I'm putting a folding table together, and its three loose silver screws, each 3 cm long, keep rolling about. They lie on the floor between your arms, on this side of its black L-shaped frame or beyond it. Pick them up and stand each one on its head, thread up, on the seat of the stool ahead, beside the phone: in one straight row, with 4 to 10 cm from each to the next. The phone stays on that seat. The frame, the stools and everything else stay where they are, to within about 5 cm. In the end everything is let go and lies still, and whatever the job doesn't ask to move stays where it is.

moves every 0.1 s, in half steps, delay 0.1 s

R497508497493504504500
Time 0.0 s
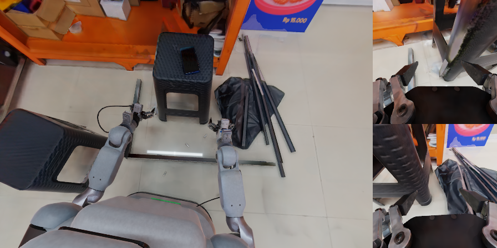C573 R552740336504557582600499496102e554696184 L444740355526558578595500468102e395698211

R492518493485506507500
R486528493476512513500
R485538489469516517500e605466561
R478556484463516516485
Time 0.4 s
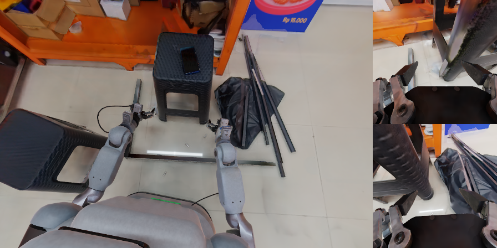C573 R550745333504568573599507488102e556696188 L444740355526558578595500468102e395698211

R477574478458518515485e579464592
R473580477457518517475e540478590
R477580478456520515482
R481578479456522515474
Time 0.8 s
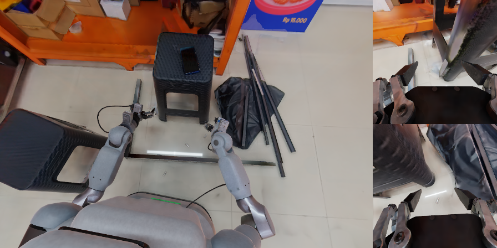C573 R544763327502590544593514467076e570690207 L444740355526558578595500468102e395698211

R477576480457522517482e488492588
R488572482456522513474
R492568483455522512482
R491560488460520513474e482476596
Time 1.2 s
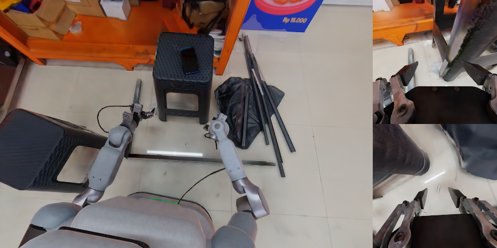C573 R539776322495598517586513450050e567688223 L444740355526558578595500468102e395698211

R500552492461520510482e486466597
R509542496469518507489
R508534498475514505500
R507526494482510502500
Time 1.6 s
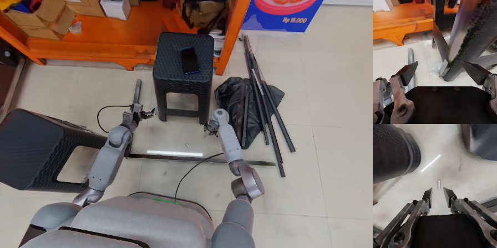C573 R537787320486599491577505436029e562683241 L444740355526558578595500468102e395698211

R513518501489506498500
R502510500494504501500
R504502501
hold
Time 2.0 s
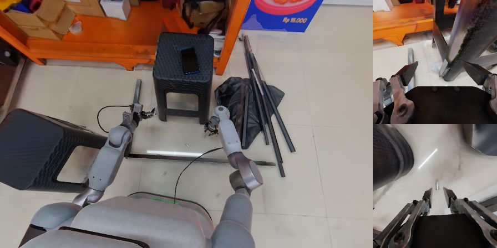C573 R538789320486598487575502434029e561680247 L444740355526558578595500468102e395698211

hold
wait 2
R498506500
R498512500500496500500
R498514498e509484514
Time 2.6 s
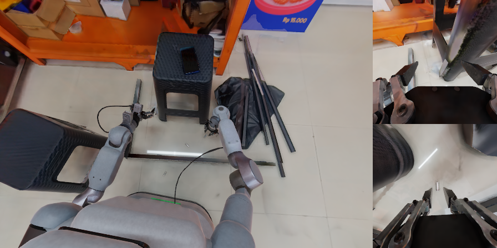C573 R537790320485598487575503434029e561679248 L444740355526558578595500468102e395698211

R504512499500496498493
R508514498500498498493
R503514497500498498495
R500514498500498500495
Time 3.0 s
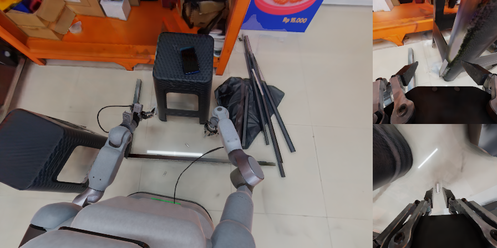C573 R538792320486598487576502436023e561677250 L444740355526558578595500468102e395698211

R498514500e503488514
R504514499
R506510501
R502508500
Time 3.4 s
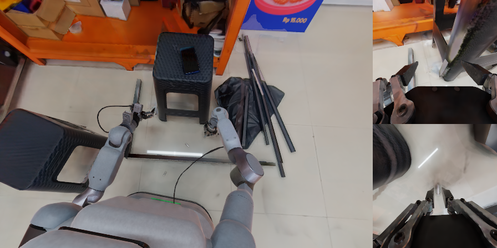C573 R537795320486598487577503436020e561676252 L444740355526558578595500468102e395698211

R500508500
R500508500e503486514
R500508500e503484516
R508510498
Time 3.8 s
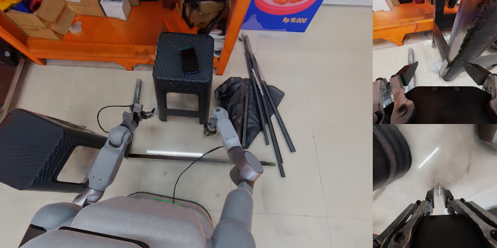C573 R537796320485598487577503436019e560675254 L444740355526558578595500468102e395698211

R500500500500500500500
R500500500
hold
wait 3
R500502498500500500481
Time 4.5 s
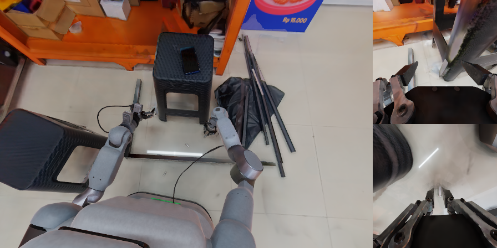C573 R537796321485598487577503436019e560673255 L444740355526558578595500468102e395698211

R500502498500500500481
R500500500500500500490
hold
hold
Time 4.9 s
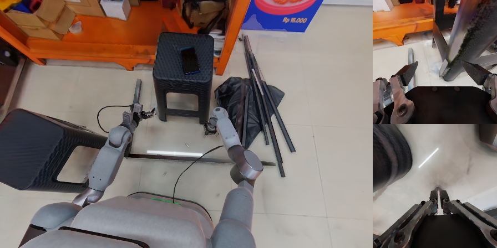C573 R537796321485598487577503436006e561673254 L444740355526558578595500468102e395698211

hold
R498478500502498500496
R498456502
R488422509512494499496
R479400515522490497496
R466378513526486499496
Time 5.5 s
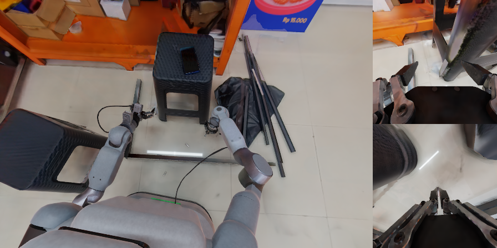C573 R538783322488599494578506438006e572670249 L444740355526558578595500468102e395698211

R458368513528484498496e578456463
R456362513530484498496e567454469
R459360511530482496496
R457362511530484496496
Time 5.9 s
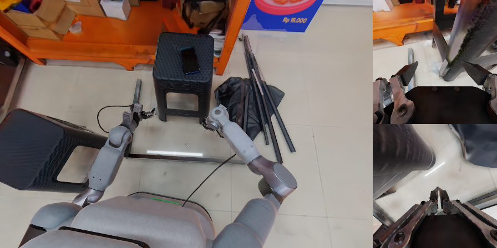C573 R532760324490599510583514446006e585664242 L444740355526558578595500468102e395698211

R456362515532486495496
R456362515532486495496
R456362513530486496496
R455362518532486495496
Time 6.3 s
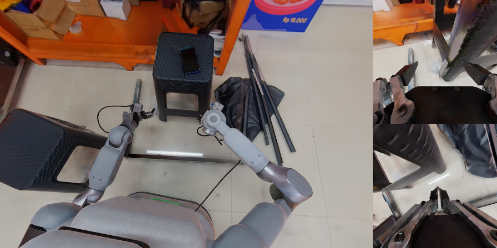C573 R524730327493594532589521459006e592657238 L444740355526558578595500468102e395698211

R455364520534488495496
R455366520534488495496
R454366522533488493496
R453368528533488491496
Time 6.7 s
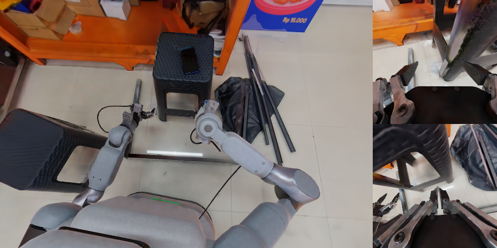C573 R516704332495585553593524472006e593652241 L444740355526558578595500468102e395698211

R445368532535486493496
R447372538539488490496e486462548
R446376542539490490496e481460553
R441386551540488487496
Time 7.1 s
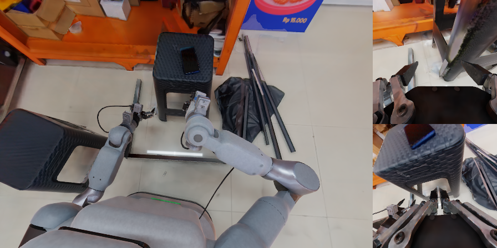C573 R505678340495568573596523485006e589647250 L444740355526558578595500468102e395698211

R442394562544490485496
R434418575545492482496
R431436590547492480496
R440480593543494481496
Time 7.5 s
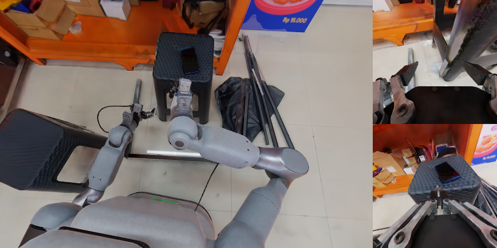C573 R494659354496543590599515497006e582645259 L444740355526558578595500468102e395698211

R452510592539498481496
R467536575525500484496
R474542561518502488496
R486532542512502491496e467532507
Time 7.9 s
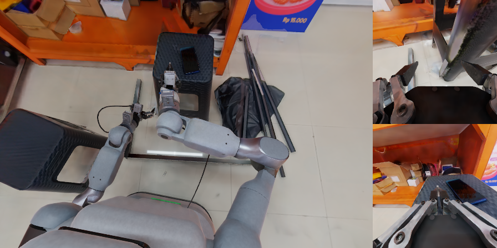C573 R484659372498516599600503501006e571648267 L444740355526558578595500468102e395698211

R491530526507502492496e476530501
R501518514
R499506504
hold
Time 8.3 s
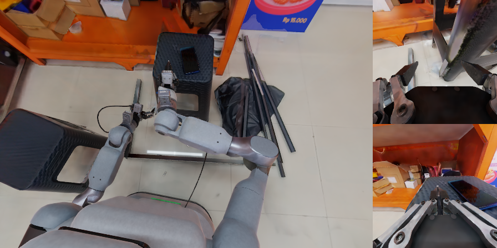C573 R483663376499513599600500501006e567652267 L444740355526558578595500468102e395698211

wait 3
R500506500
R500510500
R500514500
R500512500
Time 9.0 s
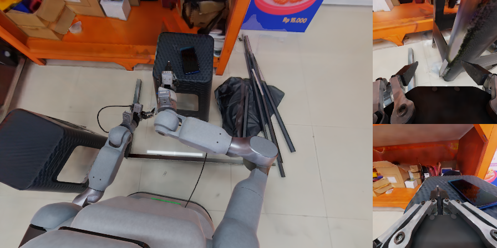C573 R482664376499513599600500501006e567652267 L444740355526558578595500468102e395698211

R500510500
R500508500
R500506500500500500516
R500506500500498500516
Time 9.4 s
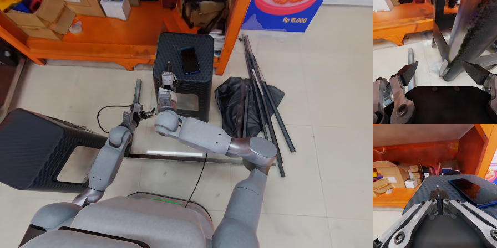C573 R482665376499512599600500501007e567653267 L444740355526558578595500468102e395698211

R500506500500498500512
Re499510496
Re497508497
hold
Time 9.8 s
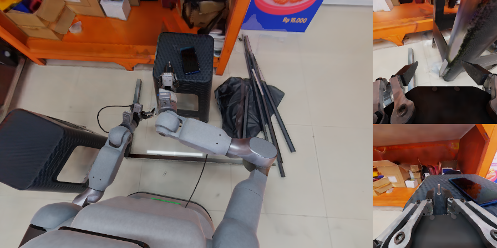C573 R482666375499512599600500501019e567654266 L444740355526558578595500468102e394698211

hold
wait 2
R501488487 L511512485501508504500
R501478475 L525526472502514508500
R505464456500498502500 L545548452503524514500
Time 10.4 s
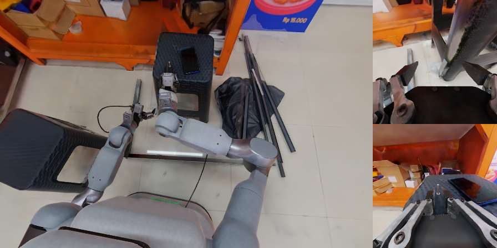C573 R483665373499513599600500501019e569654265 L446741353528557577593503464102e391697211

R512456442500494502500 L560562438504532518500e449480499
R544462439502492502500e567500449 L572578427501540522485e447478511
R569472440502492502500e585498427 L584586425501544524485
R584488445 L591584427501546524475
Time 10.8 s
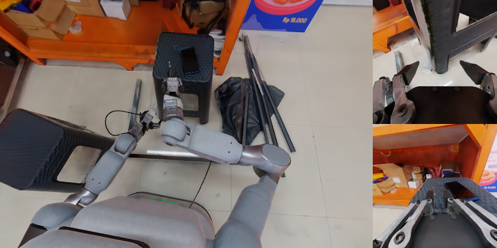C573 R489658364495512599600500505019e578652259 L458753342537560571581516444094e384694211

R581488448500496500500 L591582429500546527483
R584490452 L590578432500548529475
R588492453500496500500 L592574433500550531482
R588494453e568472396 L585566437499550533474
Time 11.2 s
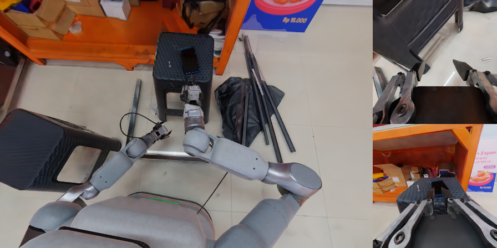C573 R508656354493512599600500507019e595647241 L476769328546568557553530421065e382693220

R590494454e557470392 L579560440497548533482
R588494453 L573550448497548533475
R588494455 L567544449497548533482
R581496458 L556536455499546535489
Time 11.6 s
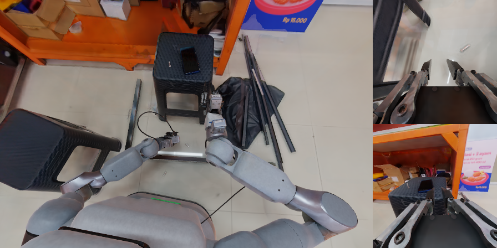C573 R527655345492511599600500508019e607639220 L491781315545580539514536408035e387693236

R574496462500500498500 L550532457498546537500
R559498469 L543524462496544538500
R549498473 L537518470498544537500e569490575
R533500481 L526514476499542541500e576488568
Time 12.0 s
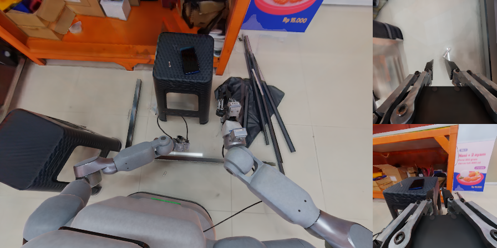C573 R542654337491512599600500509019e612628202 L501788305530593522469531410029e400691255

R522500487 L521512475497540542500
R507500494 L514504489500536539500
L502504500502532536500
L497504505500526531500
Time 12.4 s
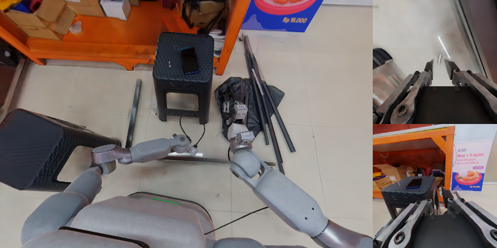C573 R545654336492512599600499508019e612625197 L504790300507599515440516422029e415687266

L496502509501520526500e558490514
L494502509502514520500e541500500
L500504500501508512500
L496502501501504506500
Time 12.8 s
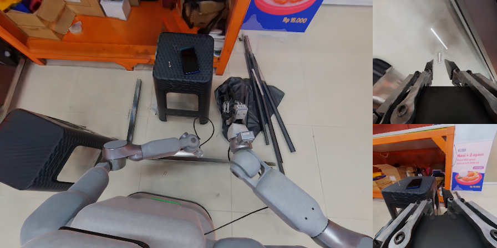C573 R545654336492512599600500508019e612625197 L504790301495599515430508429029e425685270

L498500502
hold
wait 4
L502506500500498500500
L504512499
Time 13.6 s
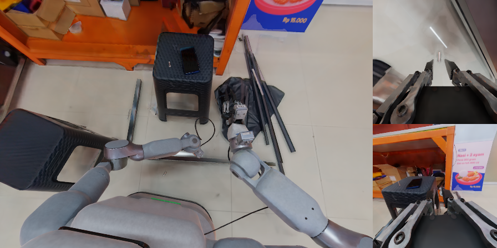C573 R545654336492512599600500508019e612625197 L504790301494599516429507430029e426685270

L502512498500496500500
L502514498498496500493
L504514499498496498493
L502512498500498498495
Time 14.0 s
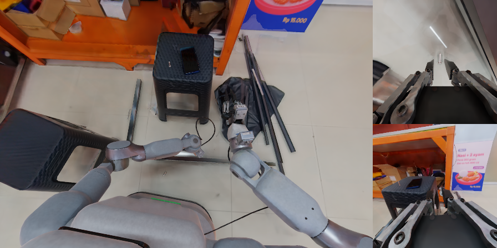C573 R545654336492512599600500508019e612625197 L505792301493599516430507429025e428686269

L499514496500498500495e504512483
L499516496e506512480
L501514494
L500510498
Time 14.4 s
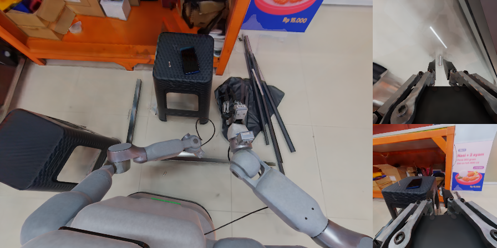C573 R545654336492512599600500508019e612625197 L505795301493599516431507428019e429687267

L500508500
L500508498
L500510498
L499512496
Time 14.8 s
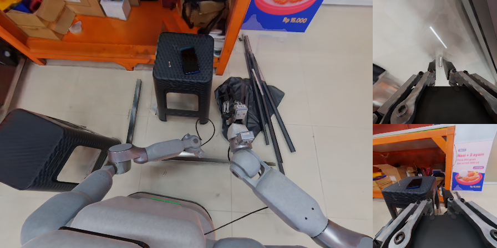C573 R545654336492512599600500508019e612625197 L505796301494599516431507428019e430687266

L500500500
L500500500
hold
hold
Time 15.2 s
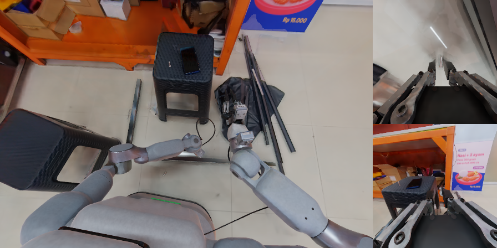C573 R545654336492512599600500508019e612625197 L506796302494599516431507428018e430687266

hold
hold
L500502498500500500482
L500502500500500500482
L500500498500500500491
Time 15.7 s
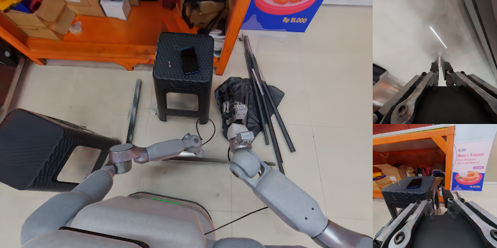C573 R545654336492512599600500508019e612625197 L505796302493599516431507428007e430687266

L500500498500500500495
L500500498500500500495
L500500500500500500495
L500478500502498498495
L500456502503496495495
L504424509507490484495
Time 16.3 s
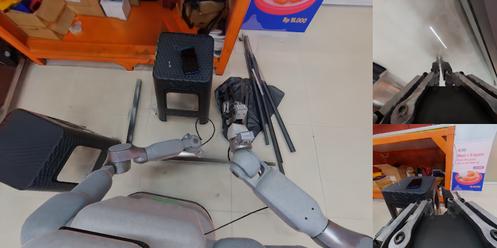C573 R545654336492512599600500508019e612625197 L505794301494599516432507427007e427687267

L508398517511482473495
L504376520511478465495
L505366515510478461495e403516457
L504360518510480459495e417530426
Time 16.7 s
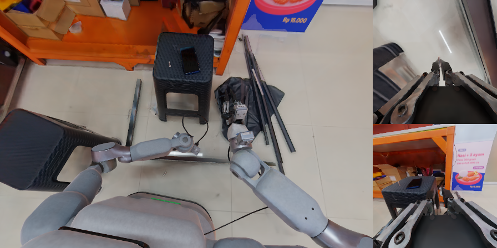C573 R545654336492512599600500508019e612625197 L504774305509597523445524420007e411687266

L501360512507478458495
L494362520507478458495
L491360526510480459495e451518424
L485362528510480459495e465520422
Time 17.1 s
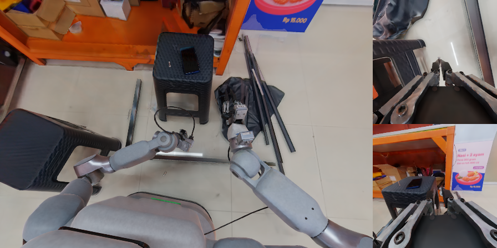C573 R545654336492512599600500508019e612625197 L503747309532590531467541415007e396692252

L483364528508480460495
L477366536508480460495
L476366542510482459495e501518426
L468372544508482461495e520524422
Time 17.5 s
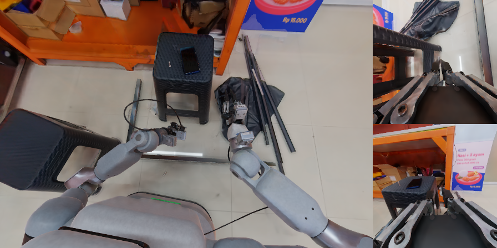C573 R545654336492512599600500508019e612625197 L500720315551575541492552415007e391694238

L466374544506480460495
L463374555508480460495
L462378559508480461495
L457384566506478460495e554518476
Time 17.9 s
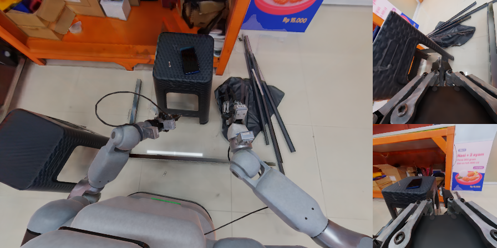C573 R545654336492512599600500508019e612625197 L493692325566554553521553418007e397698226

L456386573506478460495e561518489
L452396582503478458495
L452402590501478459495
L451418605500474459495
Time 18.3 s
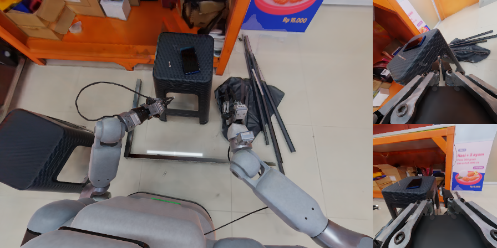C573 R545654336492512599600500508019e612625197 L487672338571535562545546423007e406701225

L452428612497474458495e536498543
L458454621493474459495e527494549
L458478630492474461495
L472500620488478464495
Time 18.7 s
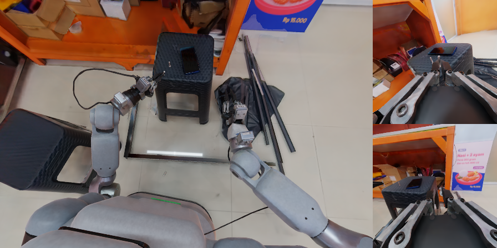C573 R545654336492512599600500508019e612625197 L478659361566515574569527433007e415701233

L479516611487480468495e532490544
L488522588489484476495e502490538
L493532571491488486495
L500522549494492489495
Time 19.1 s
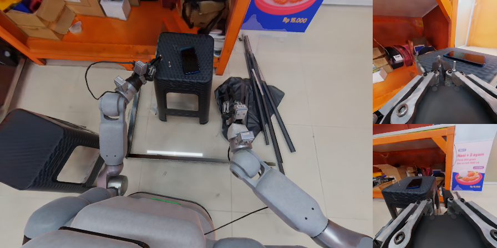C573 R545654336492512599600500508019e612625197 L474662383557508582582505442007e422699241

L501514533494494491495e485494517
L499504516e474498512
L501504504
hold
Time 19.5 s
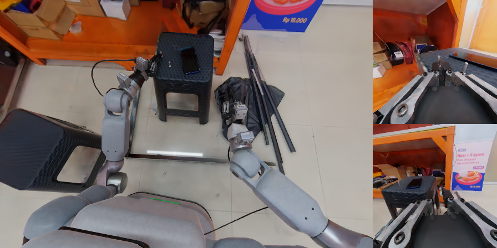C573 R545654336492512599600500508019e612625197 L474664387555508583583500445007e422699244

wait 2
L500504502
L501510504
L501512506e462498504
L503514503e450498505
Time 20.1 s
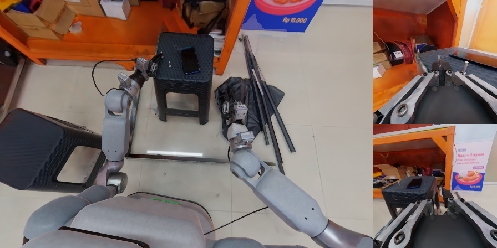C573 R545654336492512599600500508019e612625197 L474665387555507583583499445007e420699244

L500516502
L504514499
L500506500500500500514e462496504
L500506500500500500514e450492506
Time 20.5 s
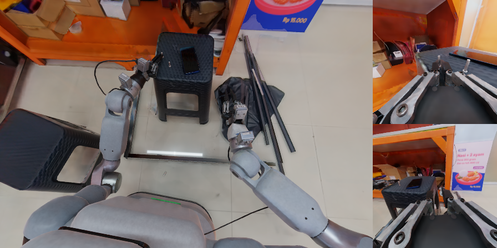C573 R545654336492512599600500508019e612625197 L475666388555507583583499445008e414698245

L500506498501500504511
L503502497
hold
hold
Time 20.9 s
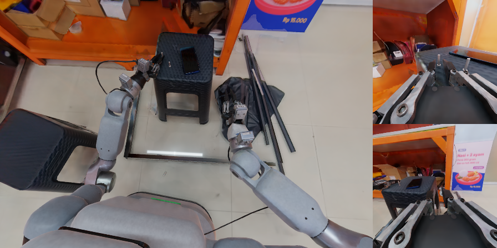C573 R545654336492512599600500508019e612625197 L475667388555508583583501445019e409697245

hold
R489516488498494492500 L494492491
R479532478497486486500 L488484484
R469562460493476477500 L478470472e455496489
R461580449494470471500 L471460461e441494484
R457598440491464465500 L466462448504500499500
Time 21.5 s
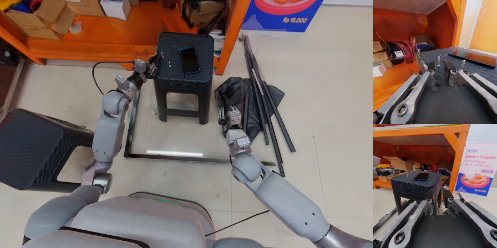C573 R537663329477515596595484526019e612622193 L470662383555509583584500445019e403697242

R453606434490460463500 L464466438505502497500
R455608434492460461500 L456478436e443498445
R453610432492460461500 L451482435e438492442
R451610433490460461505 L453486434502498502500
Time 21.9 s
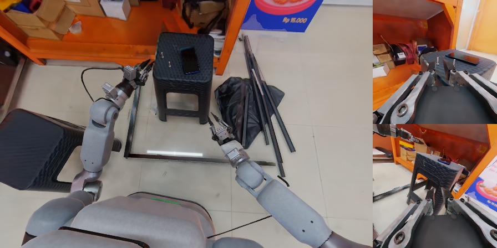C573 R525683315455530584574461554019e612621191 L462657370556506583583500444019e394697232

R451608433490460461505 L455488434
R447604432492460463506 L455490432
R445606432490460463500 L453490432e446480428
R441606433490460461500 L456490438e445474432
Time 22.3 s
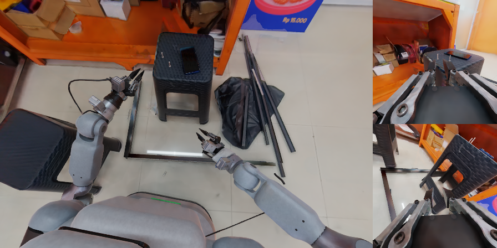C573 R514702302444547568545449573025e612624194 L454656358555506583583500445019e387696220

R441602435490460461500 L460492445
R439600433488462464500e488564548 L470492455
R439598435490462463500e481574557 L474492463500498500500
R435598436490464463500 L482494473e465476471
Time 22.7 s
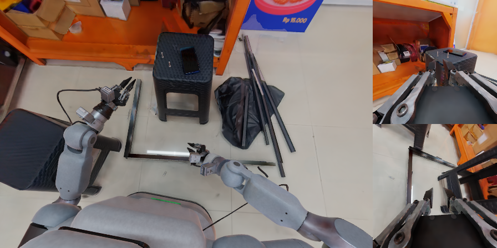C573 R500727286445571544501448585026e609637206 L446654347554506584584501445019e379691208

R435600436488466462500 L488496482e461474480
R433600435488466462500 L494500491
R433600436488466462500 L499498496
R436604438487466460500
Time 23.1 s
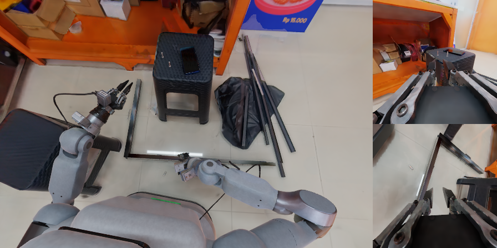C573 R489745275457586527470458586026e600651223 L445654345554506584584501446019e375688205

R438606442487466460500e390586609 Le474484503
R441608443487466458500e369584597 Le468480505
R443612443487470458500
R449606452489472459500
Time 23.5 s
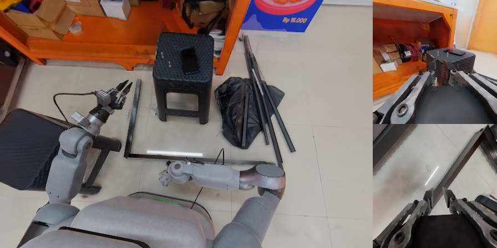C573 R473769261484598509437482576026e574669246 L445654345554506584584501446019e371686205

R461602459490474461500
R469584468489480470500 Le471480506
R479570480492484473500e401542497 Le468478505
R492552490496490480500e434540479
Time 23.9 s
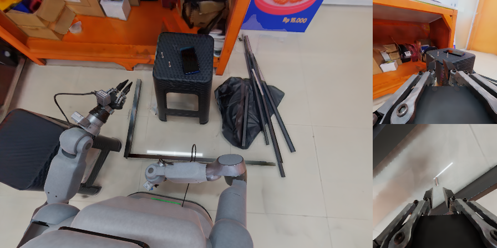C573 R466785254506600502423503564026e549679254 L445654345554506584584501446019e370685205

R491538486496496489500
R499518496499498494500
R502506502 Le484488503
R506504501 Le484488503
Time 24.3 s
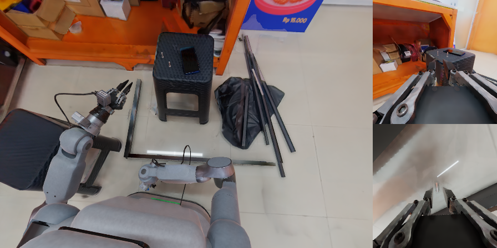C573 R464790252510599500422508562026e541683252 L445654345554506584584501446019e368684205

R504504501
R504502501
hold
hold
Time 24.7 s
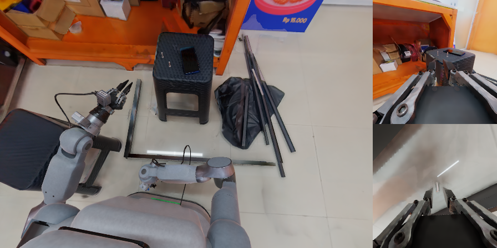C573 R464790253511599500422508562026e541683252 L445654345554506584584501446019e367683205

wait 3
R502506500
R504512499500496500500
R503512497
R503512497500498500495e504518472
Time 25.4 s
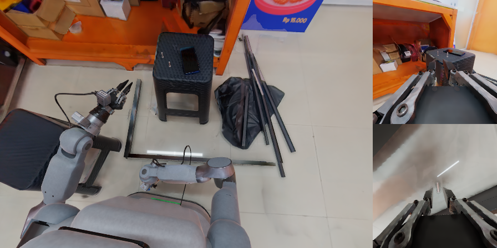C573 R465791252511599500421509561026e541684251 L445654345554506584584501446019e367683205

R502514500500498500495e505522466
R501512494
R498512498
R498514500
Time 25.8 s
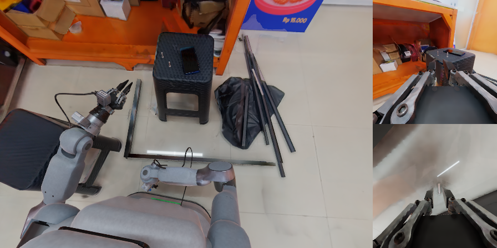C573 R466794252511599500420509560022e542687247 L445654345554506584584501446019e367682205

R496510501e499514478
R496508501e501516475
R497508497
R500508500
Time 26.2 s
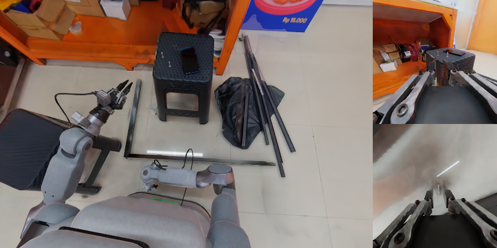C573 R466796252511599501420508560022e541689245 L445654345554506584584501446019e367682205

R500500500
hold
hold
hold
R500500500500500500479
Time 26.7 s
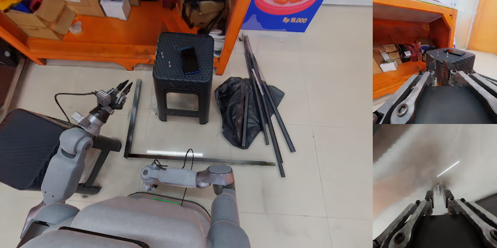C573 R465796252511599500420508560021e541689244 L445654345554506584584501446019e367682205

R500500500500500500479
R500498500500500500489
R500498500500500500495
R498500500500500500495
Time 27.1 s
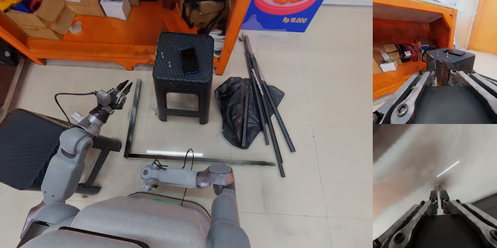C573 R466796252511599500421509560006e543688244 L445654345554506584584501446019e367682205

R498500500500500500495
R498478502500502502495
R499456504501504506495
R499424523502512520495
R499404535504520530495
R501384551508526537495e608480459
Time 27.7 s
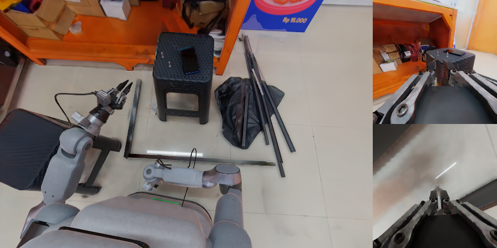C573 R467786254503600500424502565006e551686243 L445654345554506584584501446019e367682205

R497372554507528541495e606482441
R500370557507530541495
R501372561507530541495
R504374565509530541495
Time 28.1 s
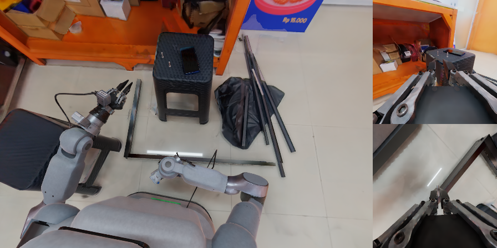C573 R468761265476597507442480579006e571681233 L445654345554506584584501446019e367682205

R508376568508530539495e554490419
R508376568508530539495e540494418
R511378571508530539495
R516380574508530537495
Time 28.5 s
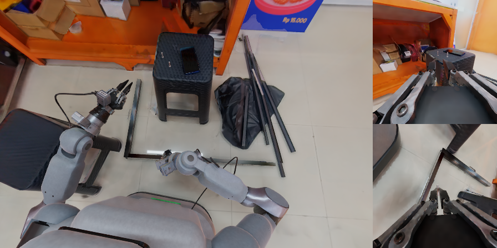C573 R469734280450584521472462588006e583678217 L445654345554506584584501446019e367682205

R518382576510532537495
R519382578510532537495e506504441
R520386575508532537495e495512448
R523386579508532537495
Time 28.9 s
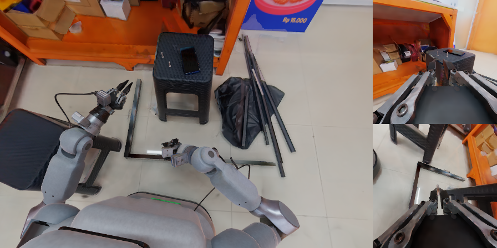C573 R472713293437570535500454589006e586677208 L445654345554506584584501446019e367682205

R525388579508532537495
R526390582510536537495
R526392584508536539495
R527396586507536541495
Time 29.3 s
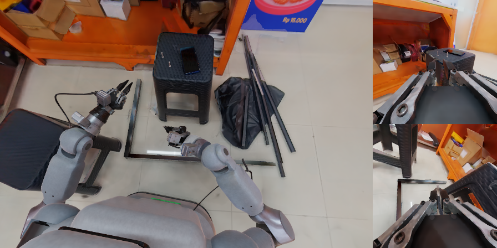C573 R477687311432546557537455581006e580683201 L445654345554506584584501446019e367682205

R532402593508538539495
R533414595507540541495
R531420600507540543495
R532440604505540542495
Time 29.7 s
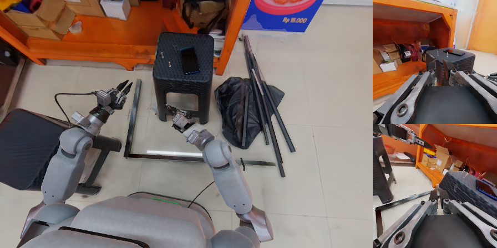C573 R482670328439525575567465566006e566692201 L445654345554506584584501446019e367682205

R531454608505540542495
R528478602502536540495
R524494595502532536495e427516532
R521508581502528528495e462506533
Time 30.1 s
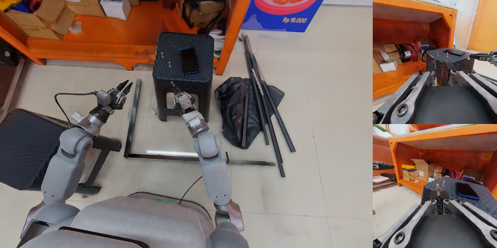C573 R489661352460505592591489540006e543700206 L445654345554506584584501446019e367682205

R511516569500522520495
R504518546499512515495
R503512532500508510495e508496521
R504508518501506506495e521494514
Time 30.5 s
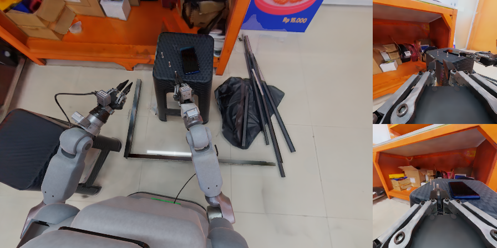C573 R492663362471500596596501529006e537701211 L445654345554506584584501446019e367682205

R497504507
hold
hold
hold
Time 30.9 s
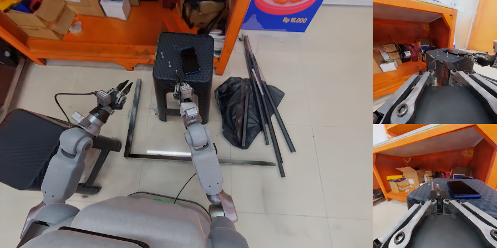C573 R491664363472499596596500528006e540701212 L445654345554506584584501446019e367682205

hold
R500504500
R500510500
R500514500e540492506
R500516498e551488508
R498512500
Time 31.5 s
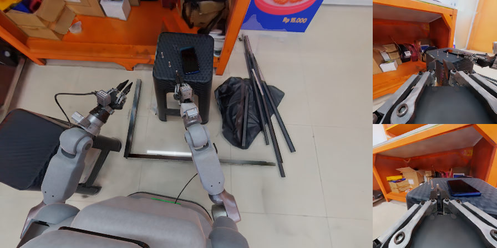C573 R492666363472499596596501528006e544700212 L445654345554506584584501446019e367682205

R496508499
R500506500498500500515e528492506
R500504500498500500515e533490511
R498502500500498498512
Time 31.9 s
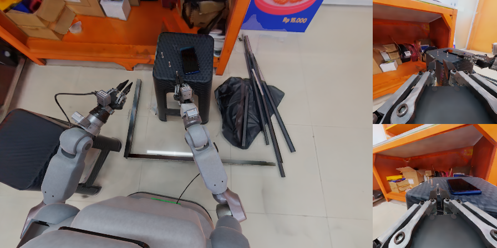C573 R492667363472500596596501528016e548698213 L445654345554506584584501446019e367682205

hold
hold
hold
hold
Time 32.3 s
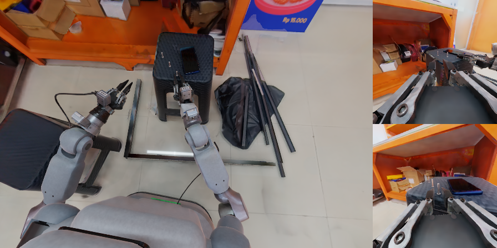C573 R491667363471500596596501529020e551698213 L445654345554506584584501446019e367682205

R507488484
R510476469
R517456443
R521444426e545490460
R520446430502500500513e545488464
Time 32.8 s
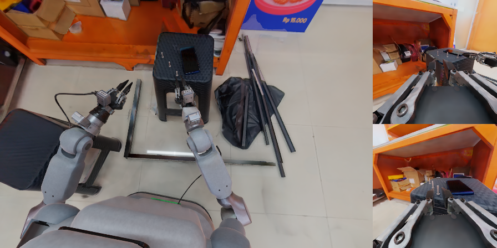C573 R495660354472501596596501528020e554697209 L445654345554506584584501446019e367682205

R512454442503500497513
R508468460502500500521
R506478472500500502515
R503490487500500500509
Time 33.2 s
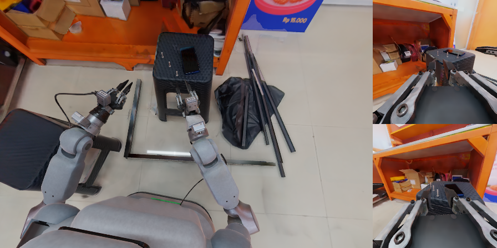C573 R497653345472500596596501528042e559696204 L445654345554506584584501446019e367682205

R501496496e515494501
Re515494503
R498498498
R498498498
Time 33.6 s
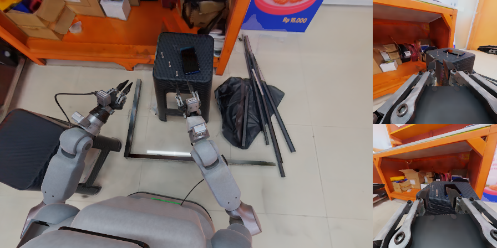C573 R497653345472500596596500528044e560695203 L445654345554506584584501446019e367682205

R498498498
hold
hold
hold
hold
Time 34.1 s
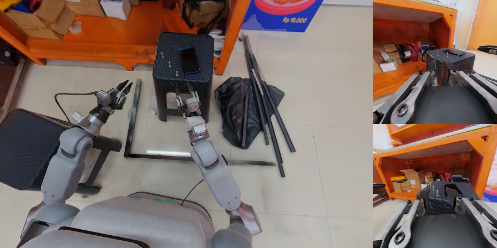C573 R497653344472500596596500528044e561695203 L445654345554506584584501446019e367682205

hold
hold
hold
hold
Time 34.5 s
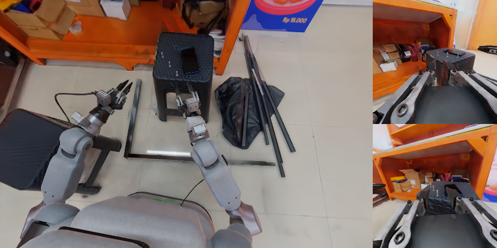C573 R497653344472500596596500528044e561695203 L445654345554506584584501446019e367682205

hold
hold
hold
hold
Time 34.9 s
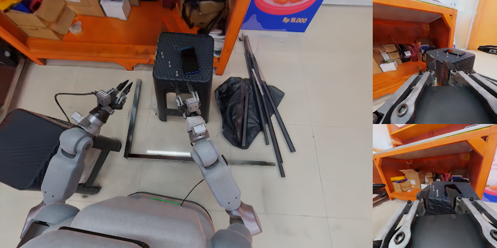C573 R497653344472500596596500528044e561695203 L445654345554506584584501446019e367682205

hold
hold
hold
hold
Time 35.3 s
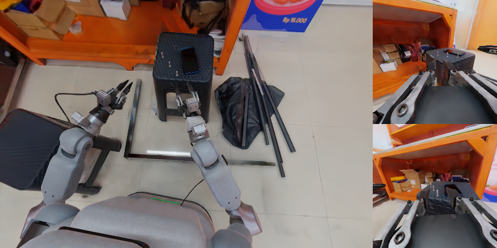C573 R497653344472500596596500528044e561695203 L445654345554506584584501446019e367682205

done
